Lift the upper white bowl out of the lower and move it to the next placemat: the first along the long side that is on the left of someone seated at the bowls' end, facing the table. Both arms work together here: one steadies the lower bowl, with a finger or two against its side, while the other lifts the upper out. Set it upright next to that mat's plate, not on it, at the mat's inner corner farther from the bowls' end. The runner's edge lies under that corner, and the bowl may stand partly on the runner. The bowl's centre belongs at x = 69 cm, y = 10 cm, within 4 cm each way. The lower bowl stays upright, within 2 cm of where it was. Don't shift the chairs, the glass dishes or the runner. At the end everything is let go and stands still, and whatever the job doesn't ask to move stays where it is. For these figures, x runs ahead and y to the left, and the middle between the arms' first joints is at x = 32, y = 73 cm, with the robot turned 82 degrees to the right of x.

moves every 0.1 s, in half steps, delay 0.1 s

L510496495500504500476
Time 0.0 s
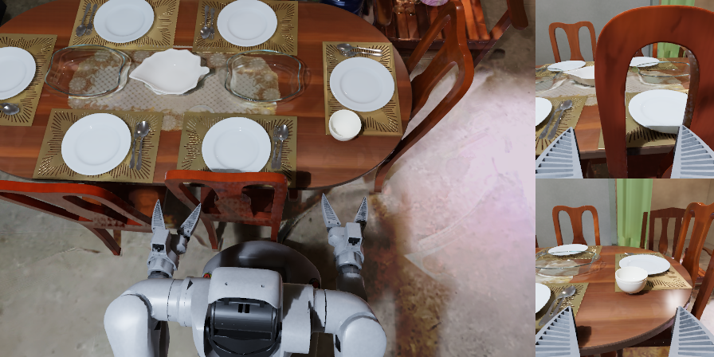C569 R561785343507533594600501492119e528739183 L431786339507534594600503491119e434718181

L520492493500508500476
L555476480502524502468e426458497
L584464468504538502479e400440499
Re516500495 L611456458506548502468
Re518500495 L621448456508550499479
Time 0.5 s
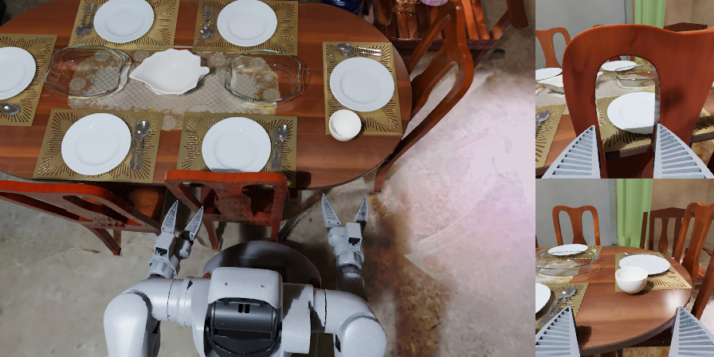C569 R561785343507533594600501492119e529739182 L443781334525532591596505472063e423712181

L621442458512552499468
L620438462514552501479
L620432470518550501492
L619426476520550501500
L617420482526550500500e417572544
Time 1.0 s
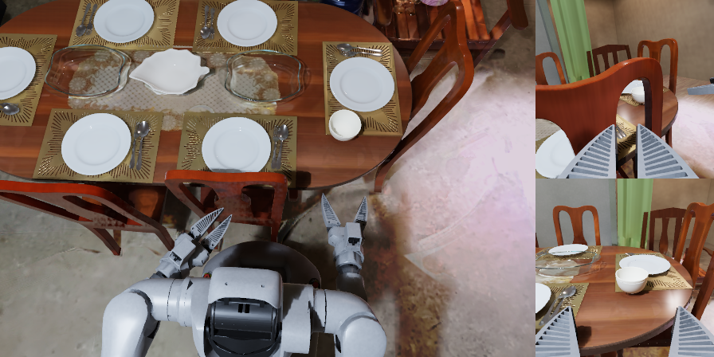C569 R561785343507533594600501492119e530739182 L474766325563523574574511434023e407710186

L615420486528550500500e410600562
L610420498532548502500
L605420511534546504500
L588428524532538506500
L573438535533532510500
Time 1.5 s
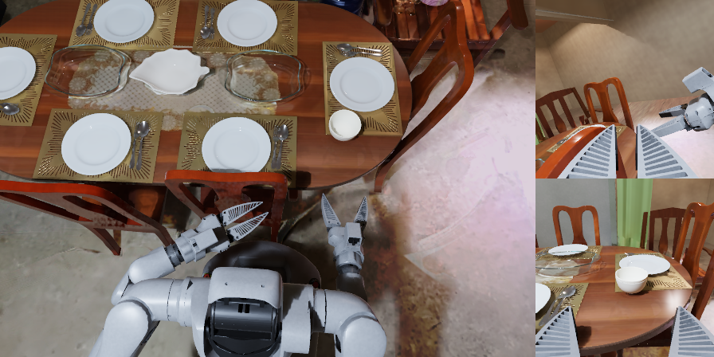C569 R561785343507533594600501492119e531739182 L501747325587509548543531415023e387737207

L563450544529528512500
L554458550527524514500e446552702
Re512500497 L546464559525518516500e456516704
Re512500497 L545470565523516520500
L543476571520514523500
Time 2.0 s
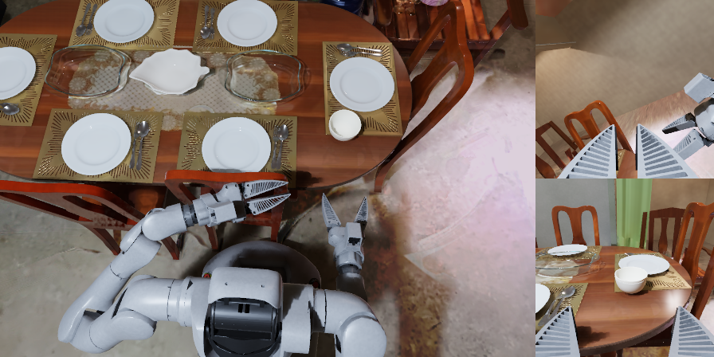C569 R561785343507533594600501492119e532739182 L516737335595511529520551416023e375753253

L539476577520512525500
R504502506500498500500 L538482584520510529500
R507506514500496500500 L538486586518510531500
R517518539500488500500 L539498596516508535500
R528526562502480500500 L540504608519506537500
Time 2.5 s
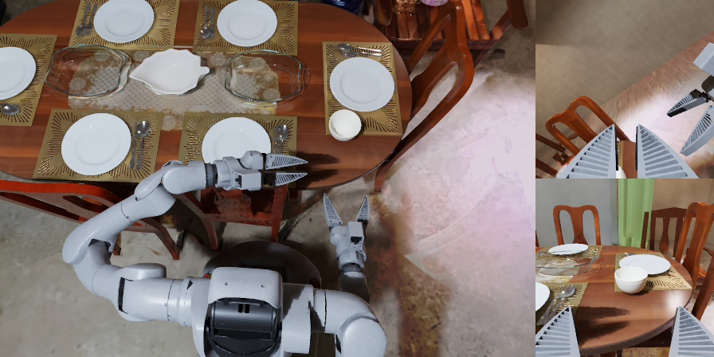C569 R563786345505533594600501495119e535744184 L528739351593532519495561421023e377741298

R534528582504476500500 L542516611517504539500
R536528590504472500500 L548530611515502539500
R539528594502472500500 L549546601513502537500
R541530595502472500500 L550558591512502533500
R539530596504472500500 L552570581510502531500
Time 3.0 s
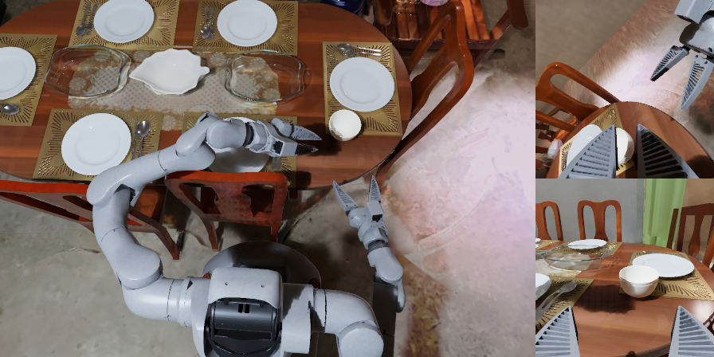C569 R573796363483533593599502517119e555769205 L539755377577561520470561427023e397724330

R541526595504472498500 L553578573510504531500
R543524597504474498500 L553582569510504531500
R541524597506474498500 L555586564510504531500
R535524598506472498500 L554590562510502529500
R539524600504474498500 L554592560512502529500
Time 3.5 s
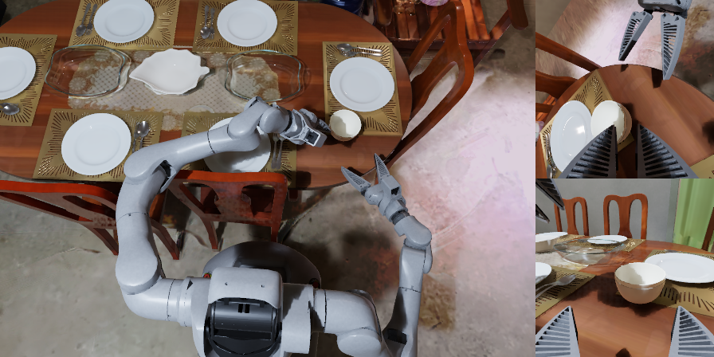C569 R581807385461532586591503541119e576778235 L551780396556579524452555432023e424715341

R535524600504476496500 L552592553514502527500
R529522598506476496500 L549588549514502525500
R520512581506482498500 L541570535511502519500
R513500567506488498500 L532550524511502513500
R503498542504492498500 L521528513509500507500
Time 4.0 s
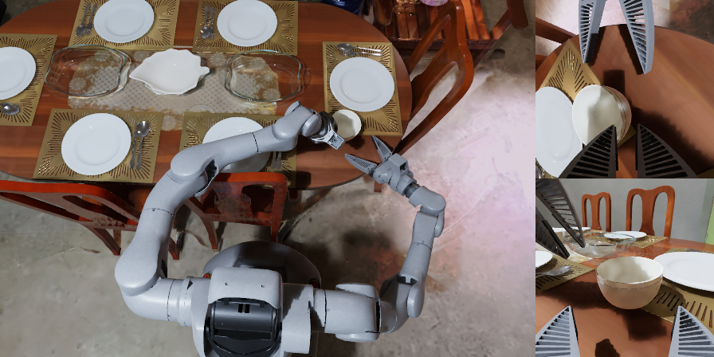C569 R585817404444531577581502559119e584775269 L560803408538587533440550438023e452713341

R504492526 L512514505
R501496510 L504506502
R498498504e510494501 Le508492497
Re510494499 Le506492500
R508496503 L500494506
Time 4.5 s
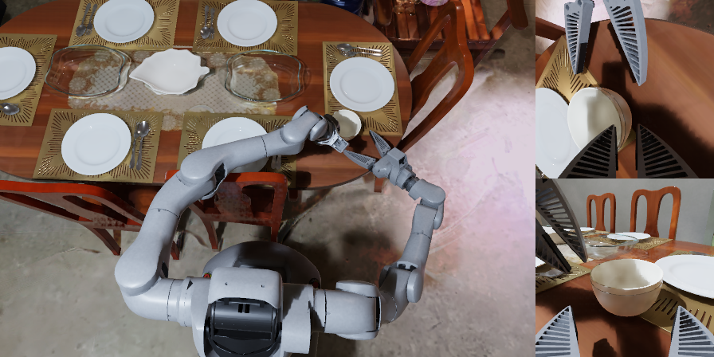C569 R584817408441530575579501561119e584773277 L562807409536587535439550439023e458713339

R506498502 L500496504
R504498502
R504498502
hold
hold
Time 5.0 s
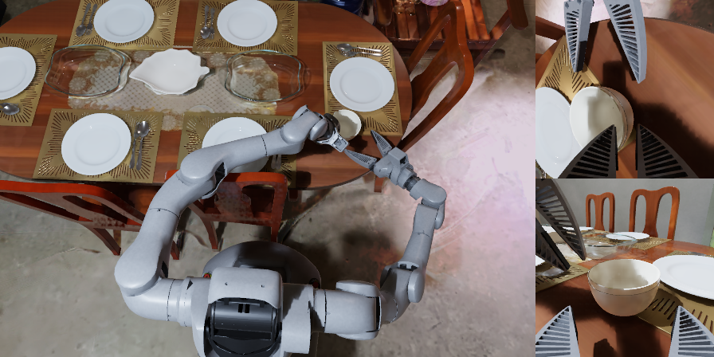C569 R585817408442530576579500561119e584773277 L562806410536587535439550439023e458713339

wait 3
R495502508 L500504502
R489504515 L500508506
R472508536 L505520510
R458516553 L511532509
R458510555 L510534505
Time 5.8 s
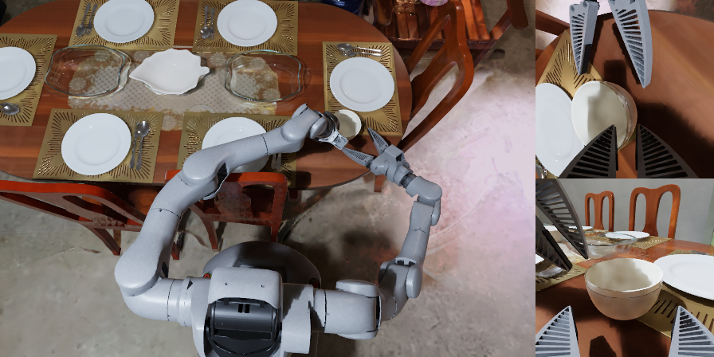C569 R582819413442531576579500561119e583773281 L562808413535586536439551439023e460713338

R465506549 L512530501
R478504532 L510520497
R487500519 L508514493
R495500508 L504508494
R496502504 L502506494
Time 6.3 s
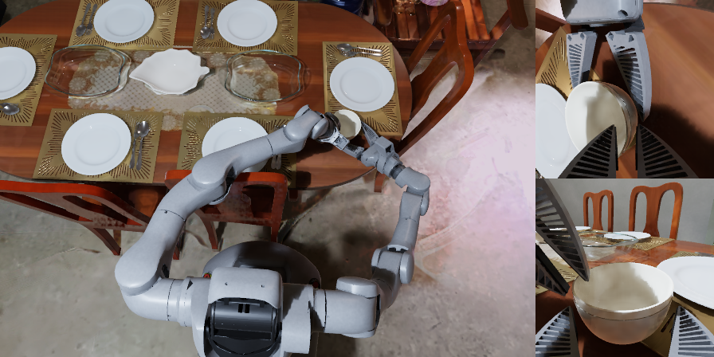C569 R576821421442530576580500561119e579771289 L564812414535586536439551439023e465714336

R496502500500498500495 L502506494
R496502500500498500495 L502506494
R494500500500498498495e506498498 L502504496
R494500500500498498495e506500494
R506498500500500500495
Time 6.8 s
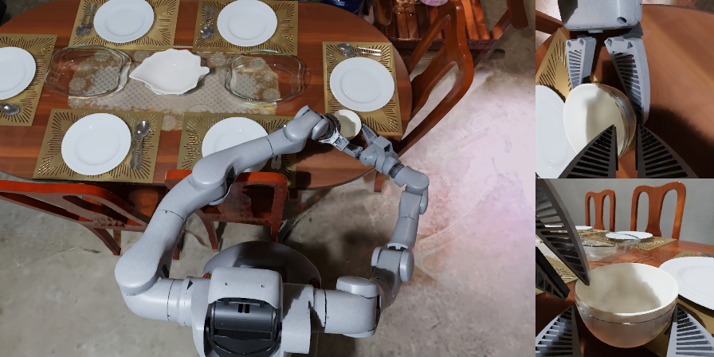C569 R575821421441530575579500561112e579771290 L564812414536586536439550439023e465714336

R502502500500500500495
R498498502500500500495
R498498500500500500495
R500500500500500500495
R500502498500500500495
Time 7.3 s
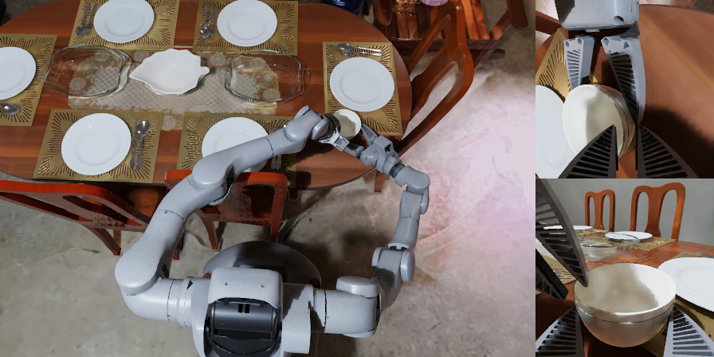C569 R575821421442530575579500561104e579771290 L564813414536586535439550439023e465714336

R500502500500500500495
R500500500500500500495
R500500500500500500495
hold
hold
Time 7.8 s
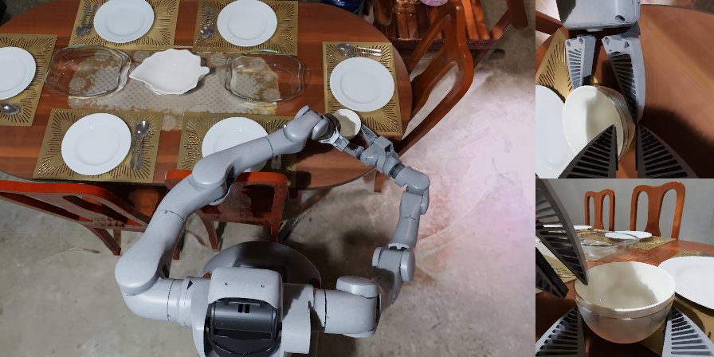C569 R575821421442530575579500561100e579771290 L564813414536586535439550439023e465714336

hold
R500500500500500500508
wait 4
L500502502
L500502502500500502477
L500502500500500502477
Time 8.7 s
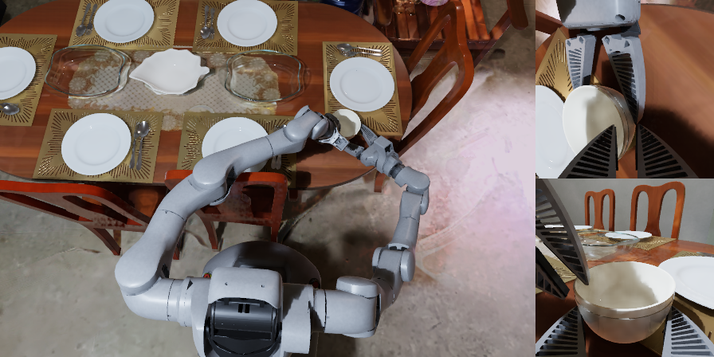C569 R575821421442530575579500561100e579771290 L564813414535586536439550439015e465714336

L500500498500502500495
hold
hold
hold
L502494498
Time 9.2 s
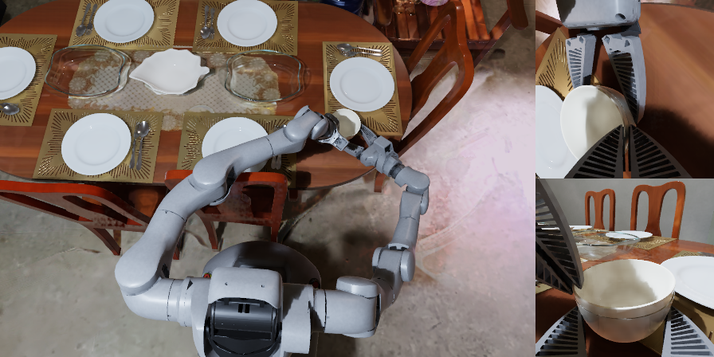C569 R575821421441530575579500561099e579771290 L564813414536586536439550439005e465714336

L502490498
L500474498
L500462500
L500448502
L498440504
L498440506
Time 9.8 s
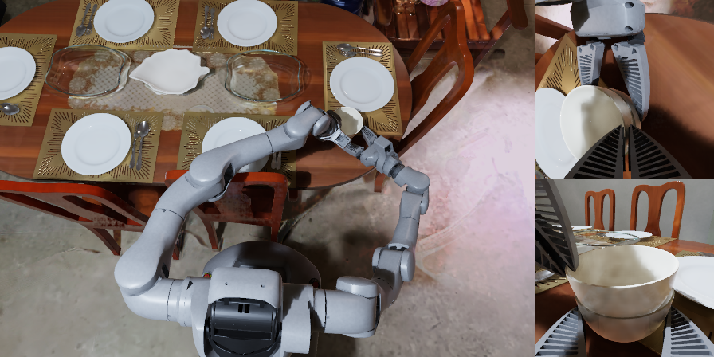C569 R575821421442530575579500561099e579771290 L564806413536587535438550440005e464711337

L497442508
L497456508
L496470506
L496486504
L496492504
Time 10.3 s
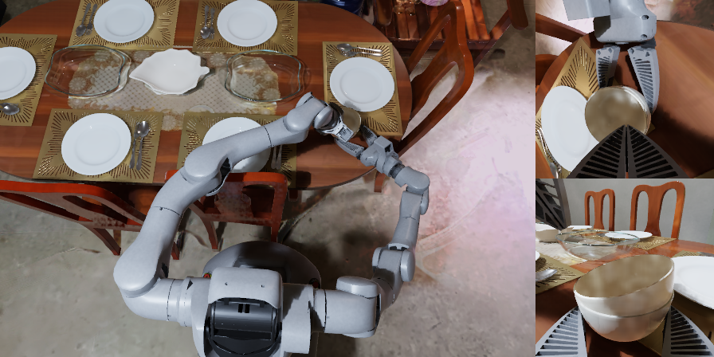C569 R575821421442530575579500561099e579771290 L565796413536586535438550440000e462706338

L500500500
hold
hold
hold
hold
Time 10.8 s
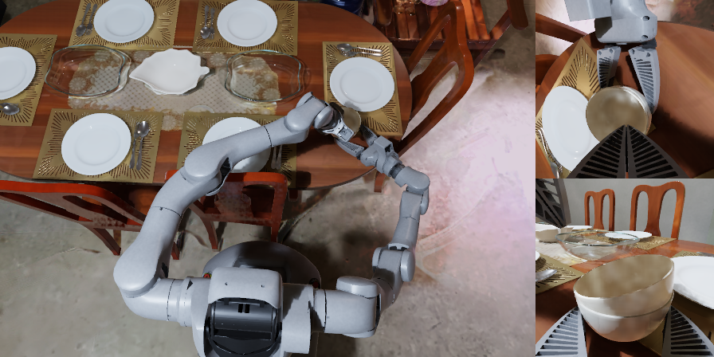C569 R575821421442530575579500561099e579771290 L565795413536586535438550440000e462706338

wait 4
L498502500500500498523
L500504498498498498523
L500514494493488492516
L503522488489480489500
L503532486487476487500
L505534486487476485500
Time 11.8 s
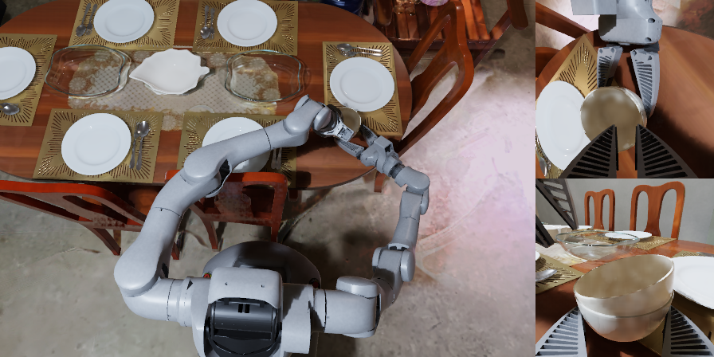C569 R575821421442530575579500561099e579771290 L564798412537586534447550431022e461709338

L507538487485474485500
L504540494485474485500
L508542497487480487500
L510548501489484491500
L514542503496492496500
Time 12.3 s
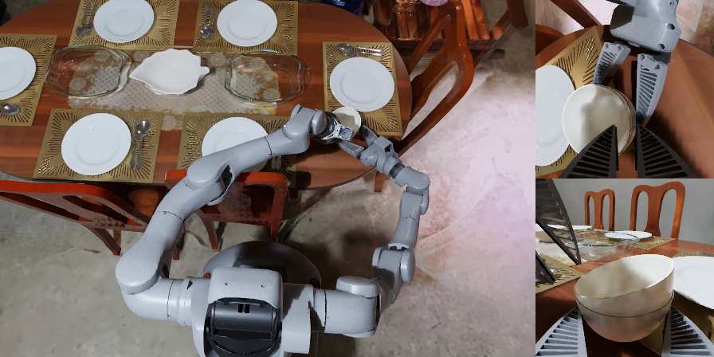C569 R575821421442530575579500561099e579771290 L565808411540586532470546416022e462717337

L518534503
L516520501
L510510499
L508504499
L504502500
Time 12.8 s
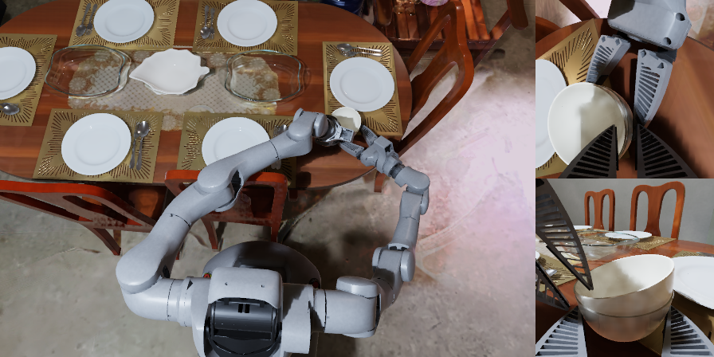C569 R575821421442530575579500561099e579771290 L567814412540586532472545415022e468718334

L504500500
hold
hold
L504498500
hold
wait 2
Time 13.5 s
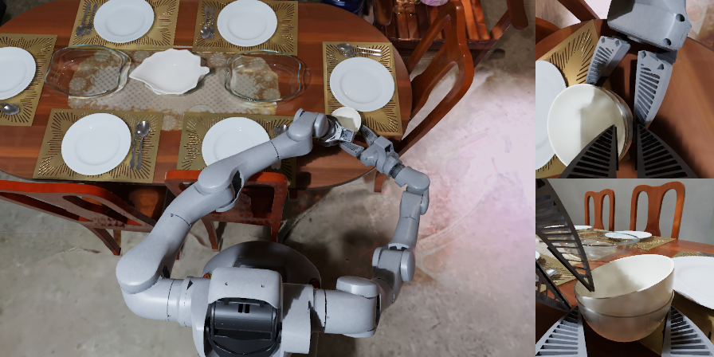C569 R575821421442530575579500561099e579771290 L568814412541586532472545415022e468718334

hold
L500500500500500500478
L500500500500500500478
L500500500500500500494
hold
hold
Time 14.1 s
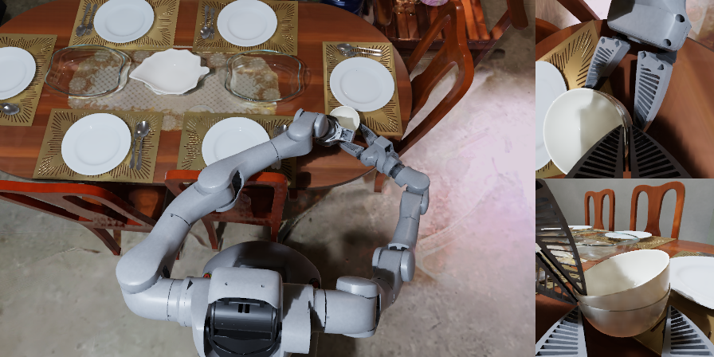C569 R575821421442530575579500561099e579771290 L568814412541586532472545415005e468718334

hold
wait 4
R500500500500500500514 L500500500500500500514
R500500500500500500513 L500500500500500500509
R500500500500500500507 L500500500500500500507
hold
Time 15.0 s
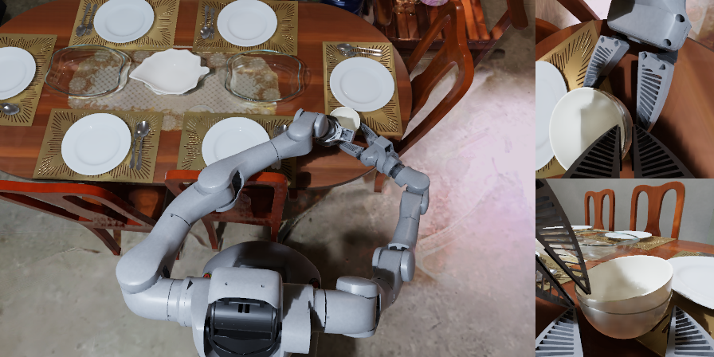C569 R575821421442530575579500561110e579771290 L568814412541586532472545415013e468718334

hold
hold
R500500500 L496498500502504502507
R498500502 L494496502504508504507
R496498504 L484496507509522509500
R494498506 L479496513513532513500
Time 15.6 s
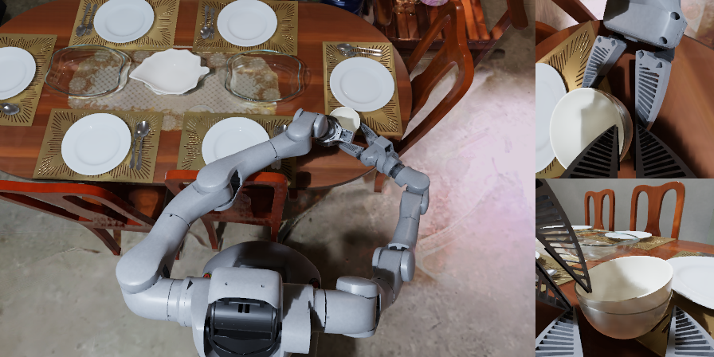C569 R575821421442530575579500561110e579771290 L567814412541586532466546418019e467718335

R493500509 L479496517513530513500
R493504509 L483498515513526511500
R496506506 L489498511509516507500
R498506504 L492498507504508504500
R498506502 L494498504
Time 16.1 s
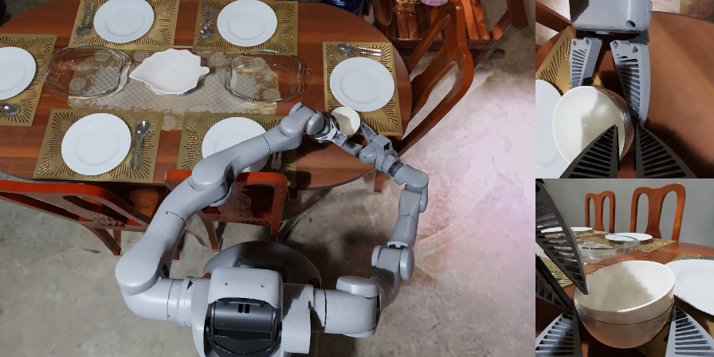C569 R574820423441529575579500561110e579770291 L564814414540586531447550432019e464716336

R500508500 L496500502
R500508500498500500495
R500504500500500500495
R498500500500500500495
R498500500500500500495
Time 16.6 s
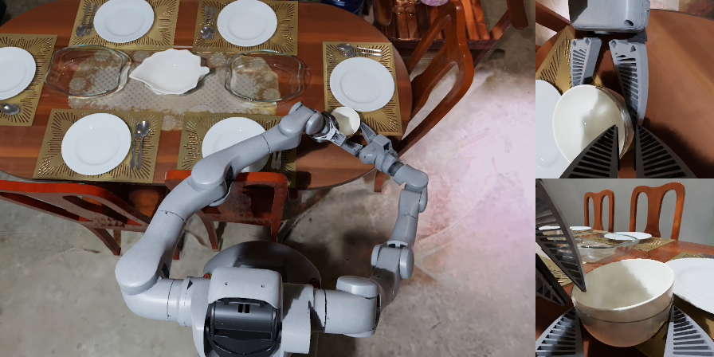C569 R574821423442530575579500561105e578770291 L564814415540586531446550432019e464716336

R500504498500500500495
R502504498500500500495
R500502500500500500495
hold
hold
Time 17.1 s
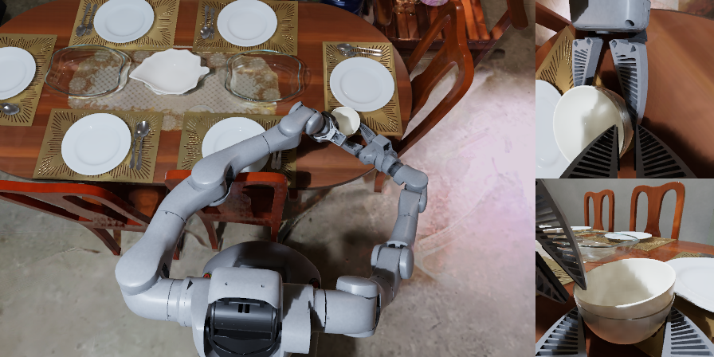C569 R574821423442530575579500561099e578770291 L564814415540586531446550432019e464716336

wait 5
L500498502500500500495
L500496502500500500495
L500498500500500500495
L500498500500500500495
L500500500500500500495
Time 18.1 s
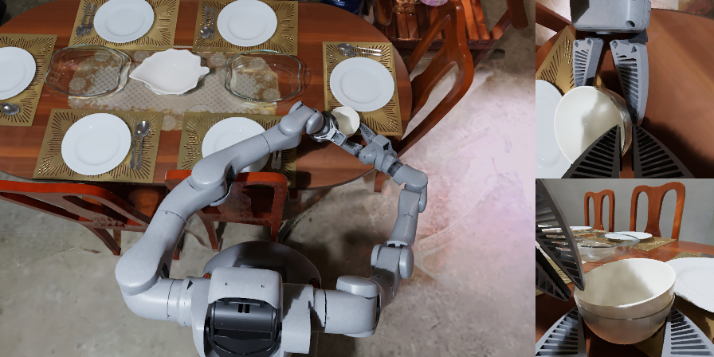C569 R574821423442530575579500561099e578770291 L564813415540586531445550433011e464715336

hold
hold
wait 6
L500500502
hold
hold
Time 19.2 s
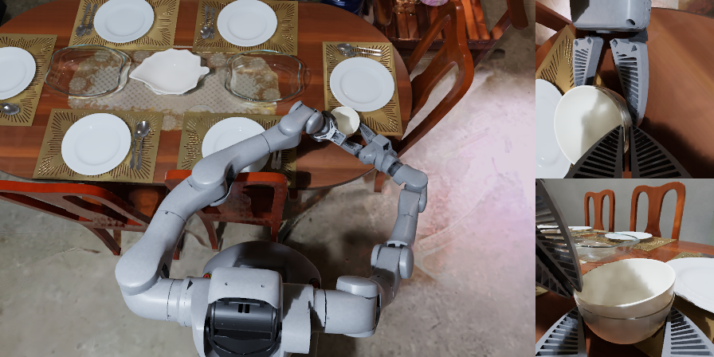C569 R574821423442530575579500561099e578770291 L563813415539586531445550432006e465715336

hold
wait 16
L500498500500500500495
L500498500500500500495
hold
hold
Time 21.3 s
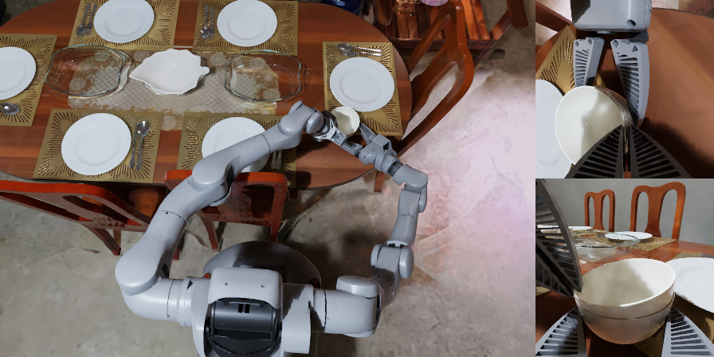C569 R574821423441530575579500561099e578770291 L564813415540586531445550433004e465715336

hold
L500500500498500500508
hold
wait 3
L500498498
hold
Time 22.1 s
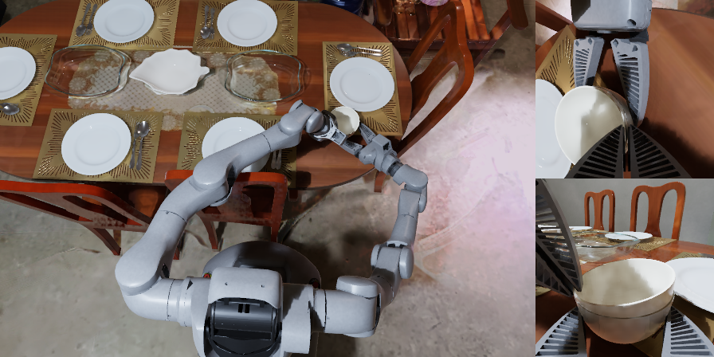C569 R574821423441530575579500561099e578770291 L564813415539586531445549432004e465715336

L500496500
L500496500
L500494500
L500492500
L500494500
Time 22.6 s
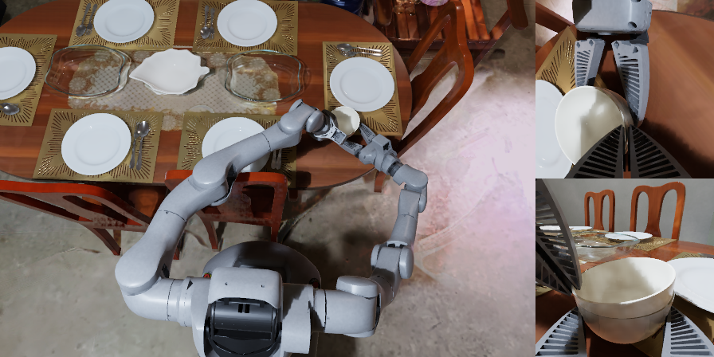C569 R574821423442530575579500561099e578770291 L564812415540587531445549432004e465714336

hold
hold
hold
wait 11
L500500500502500500490
hold
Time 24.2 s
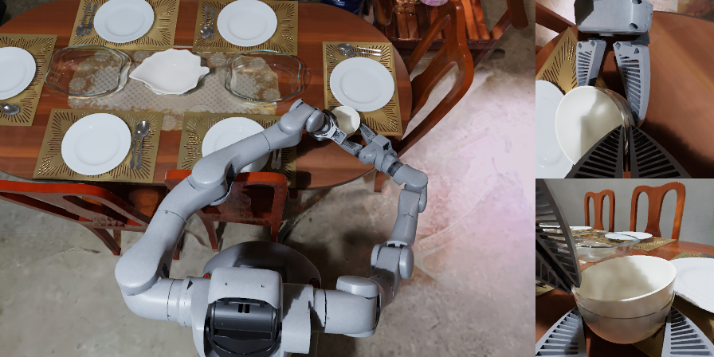C569 R574821423442530575579500561099e578770291 L564811415540586531445549432004e465714336

hold
L500504502
hold
L502500500
hold
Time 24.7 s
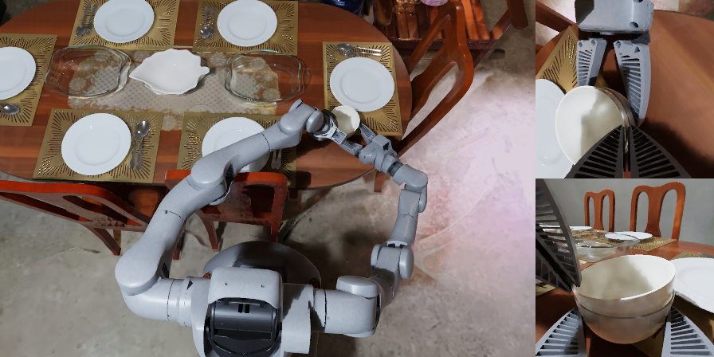C569 R574821423442530575579500561099e578770291 L564812415539586531446549432004e464714336

hold
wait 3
L500494500
L500490500
L498480500
L498472500
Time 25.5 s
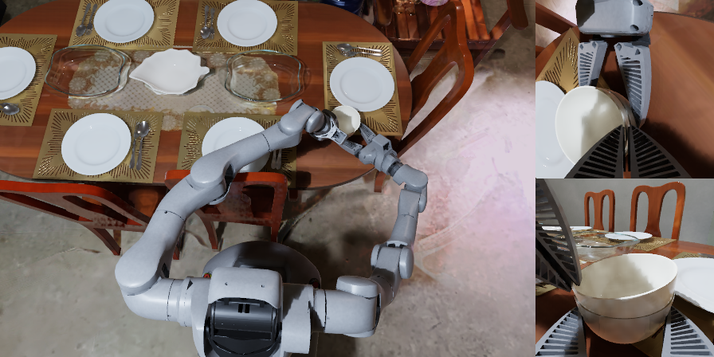C569 R574821423442530575579500561099e578770291 L564811415540586531445550433004e464714337

L498464502
L498460502
L498458502
L498458500
L500462500
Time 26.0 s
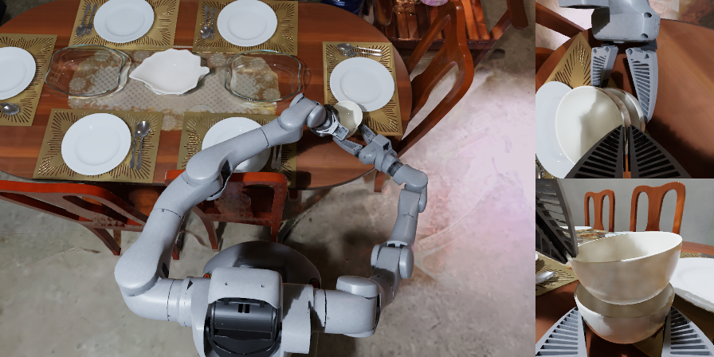C569 R574821423442530575579500561099e578770291 L564802415540586532445550433004e462711338

L500466500
L500474500
L498482500
L498490498
L500494498
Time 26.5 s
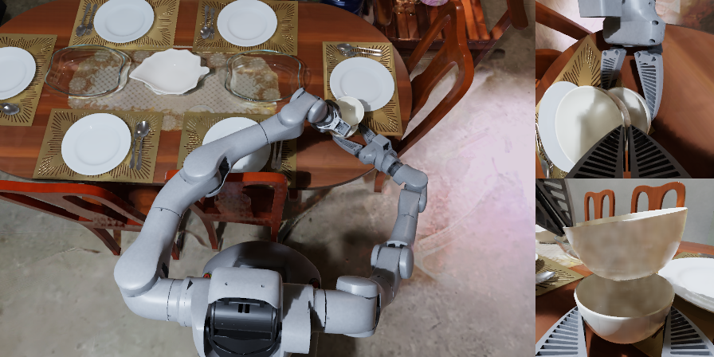C569 R574821423442530575579500561099e578770291 L564797415540586532445550433004e461708338

L500496498
L500496498
L500496498
L500496498
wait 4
R500500500500500500521 L496500500
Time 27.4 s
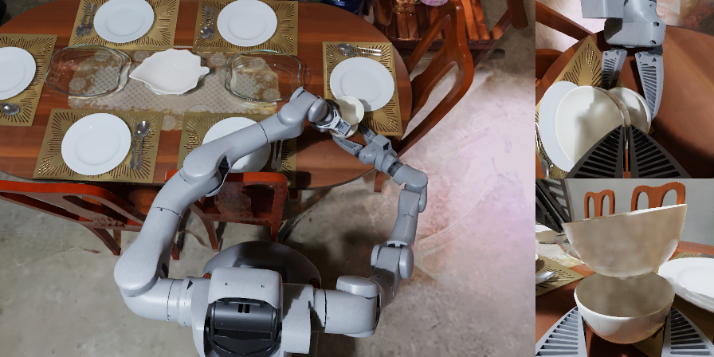C569 R574821423442530575579500561099e578770291 L564796415540586531445550433004e460708339

R500500500500500500521 L492498499
R500500500500500500513 L468494500
L448492502
R504498496 L414496508498494502497
R505496492 L390498508496488502497
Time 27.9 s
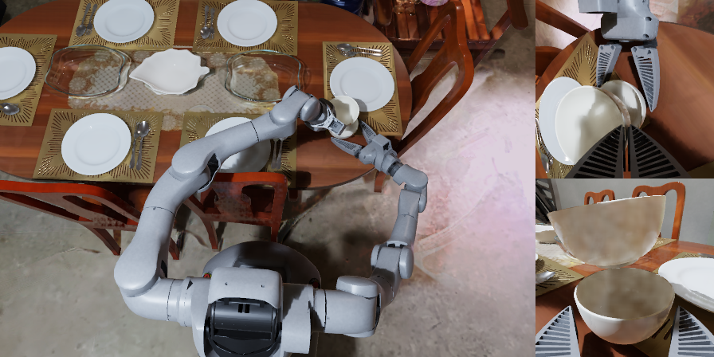C569 R574821423441530575579500561118e579770291 L557794415539586531445550433004e451708341

R520492473 L374498509496486502497
R533488458 L366500507496486504497
R538486445 L364502507496484504497
R540484441 L366502507496484502497
R538482441 L366506505496486502497
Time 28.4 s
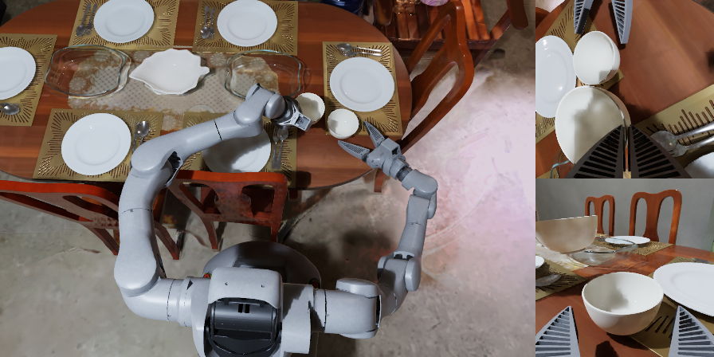C569 R580815416442529576579499561118e583772282 L526792416534588533452546425004e426709343

R534478446e540494437 L364508505496486504497e408482478
R525482456e536492447 L364506505496486504497e414476474
R524492466 L367494515500484504497
R517496479 L367498513500484504497
R509500487 L366502507498486502497
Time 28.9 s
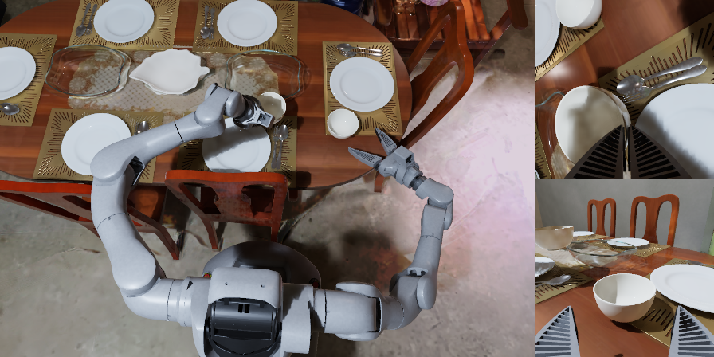C569 R587809406441529576579499561118e590771271 L494793417527590534461543419004e404706337

R502502494 L366504505496486502497
R500502496 L368508503496486504497
L370506501496486504497
R502502498 L370506501496488502497
L372508501496488502497
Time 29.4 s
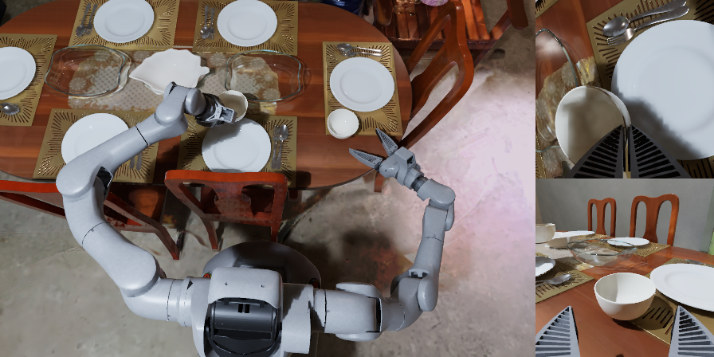C569 R587809405441530575579499561118e591770270 L461793419520592535470540413004e388703326

Re511494491 L370510503496486504497e459482457
Re511492491 L376518503496488504497e465486460
R506502498 L380516510500490502497
L418546506
L454576499
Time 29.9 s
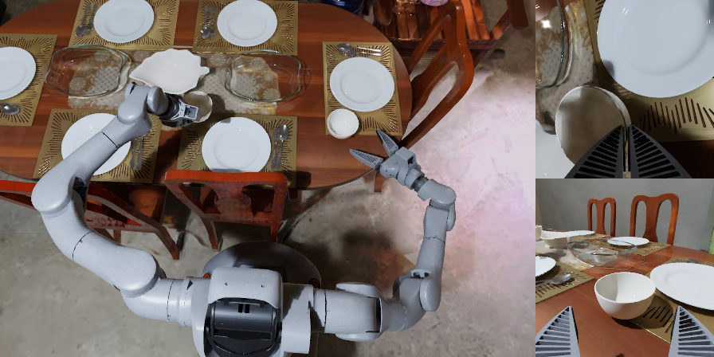C569 R588809405441530575579500561118e592769269 L431797420515593534478537410004e379702317

L483578493
L492566495
L498550498
L500538498
L500524498
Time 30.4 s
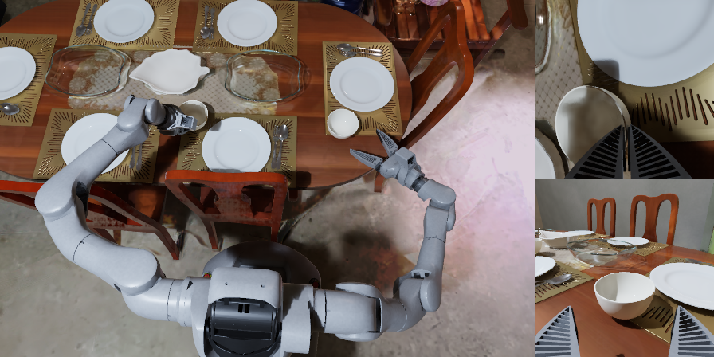C569 R588809405442530575579500561118e593769269 L427812420515593534479537409004e378706317

L500516498
L500508500
L500506500
L498504500
L498504500
L498504500
L498504500
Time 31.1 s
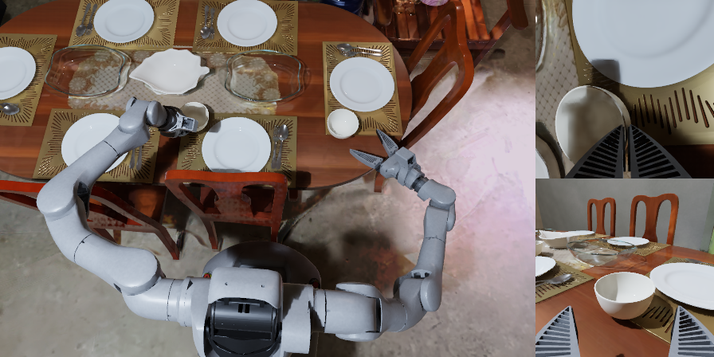C569 R588809405442530575579500561118e593769269 L428814420515593534479537409004e379707317

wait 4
L500502500
L500504500
L500504500
L500506500
L500500500
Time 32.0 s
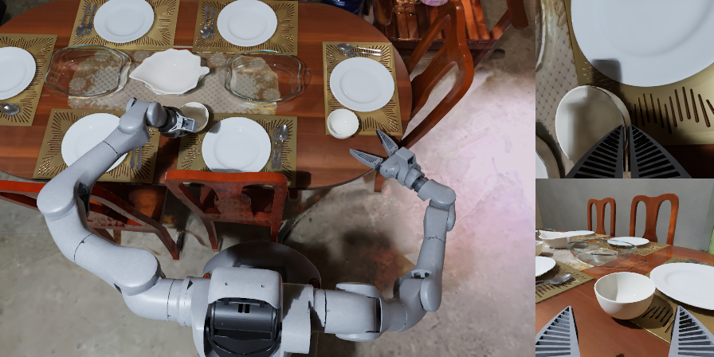C569 R588809405442530575579500561118e593769269 L427814420515593534479537410004e379707317

L500500500
hold
hold
L502500498500500500527
L502500498500500500527
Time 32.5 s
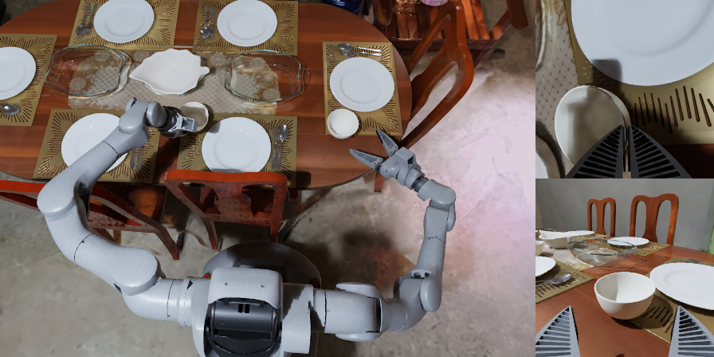C569 R588809405441530575579500561118e593769269 L427815420515593534479537410008e379707317

L500500500500500500519
hold
hold
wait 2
L500494498
L498488496
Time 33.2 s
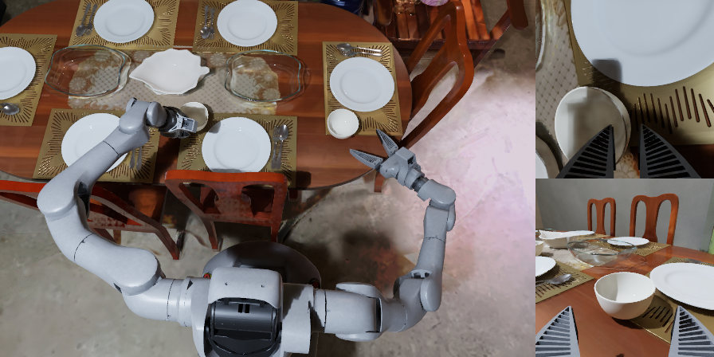C569 R588809405441530575579500561118e593769269 L427815420515593534478537410030e378707317

L495470488
L493454484
L491438481500500500540
L490430477500498500540
L491432481500498498540
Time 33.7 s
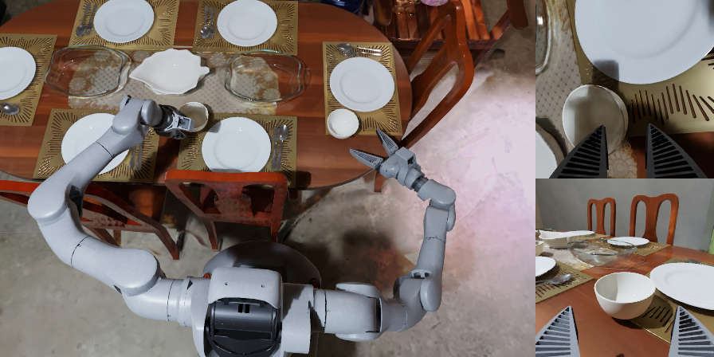C569 R588809405442530575579500561118e593769269 L426805416514593534478536410057e376704313

L493442482500500498540
L495458486502500500540
L499472490500500500525
L500486494500500498510
L500492500
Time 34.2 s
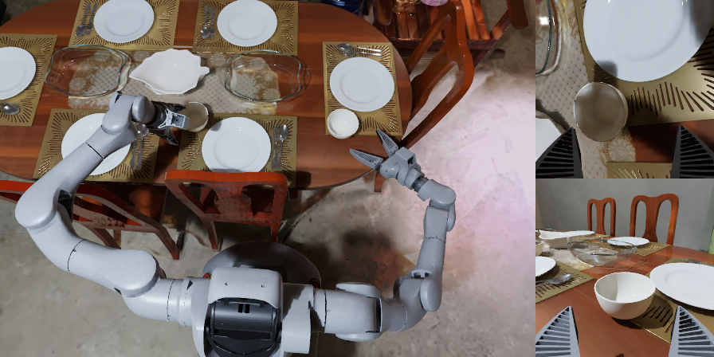C569 R588809405442530575579500561118e593769269 L424795412514593534478537410118e373700308

L502496500
L506496500
L506496502
L506496502
L504498500
hold
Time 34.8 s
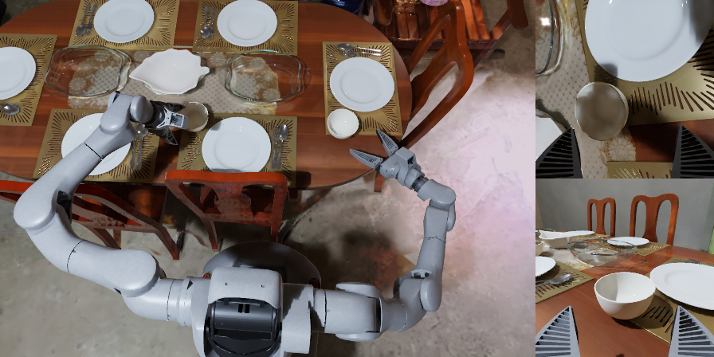C569 R588809405441530575579500561118e593769269 L424794412515593534478537410119e372699307

hold
hold
hold
hold
hold
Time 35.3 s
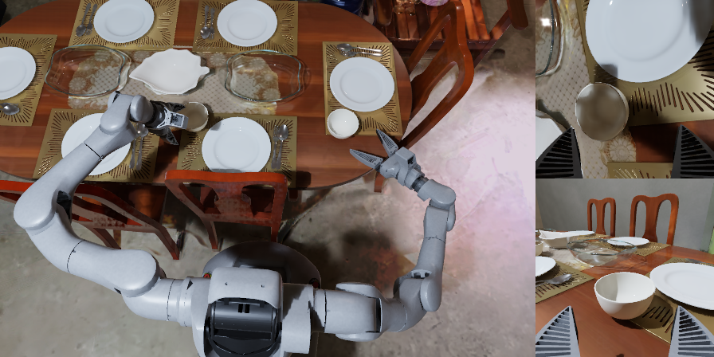C569 R588809405441530575579500561118e593769269 L424794412515593535478537410119e372699307

hold
hold
hold
hold
hold
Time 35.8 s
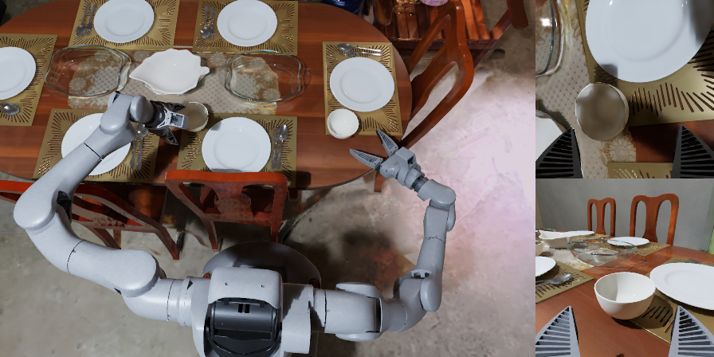C569 R588809405441530575579500561118e593769269 L424794412515593535478537410119e372699307

hold
hold
hold
hold
hold
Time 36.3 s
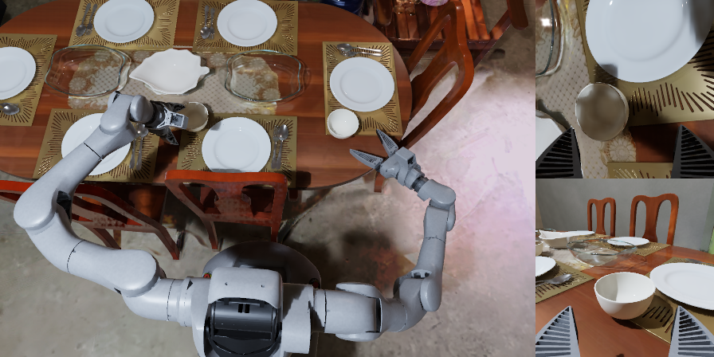C569 R588809405441530575579500561118e593769269 L424794412515593535478537410119e372699307

done
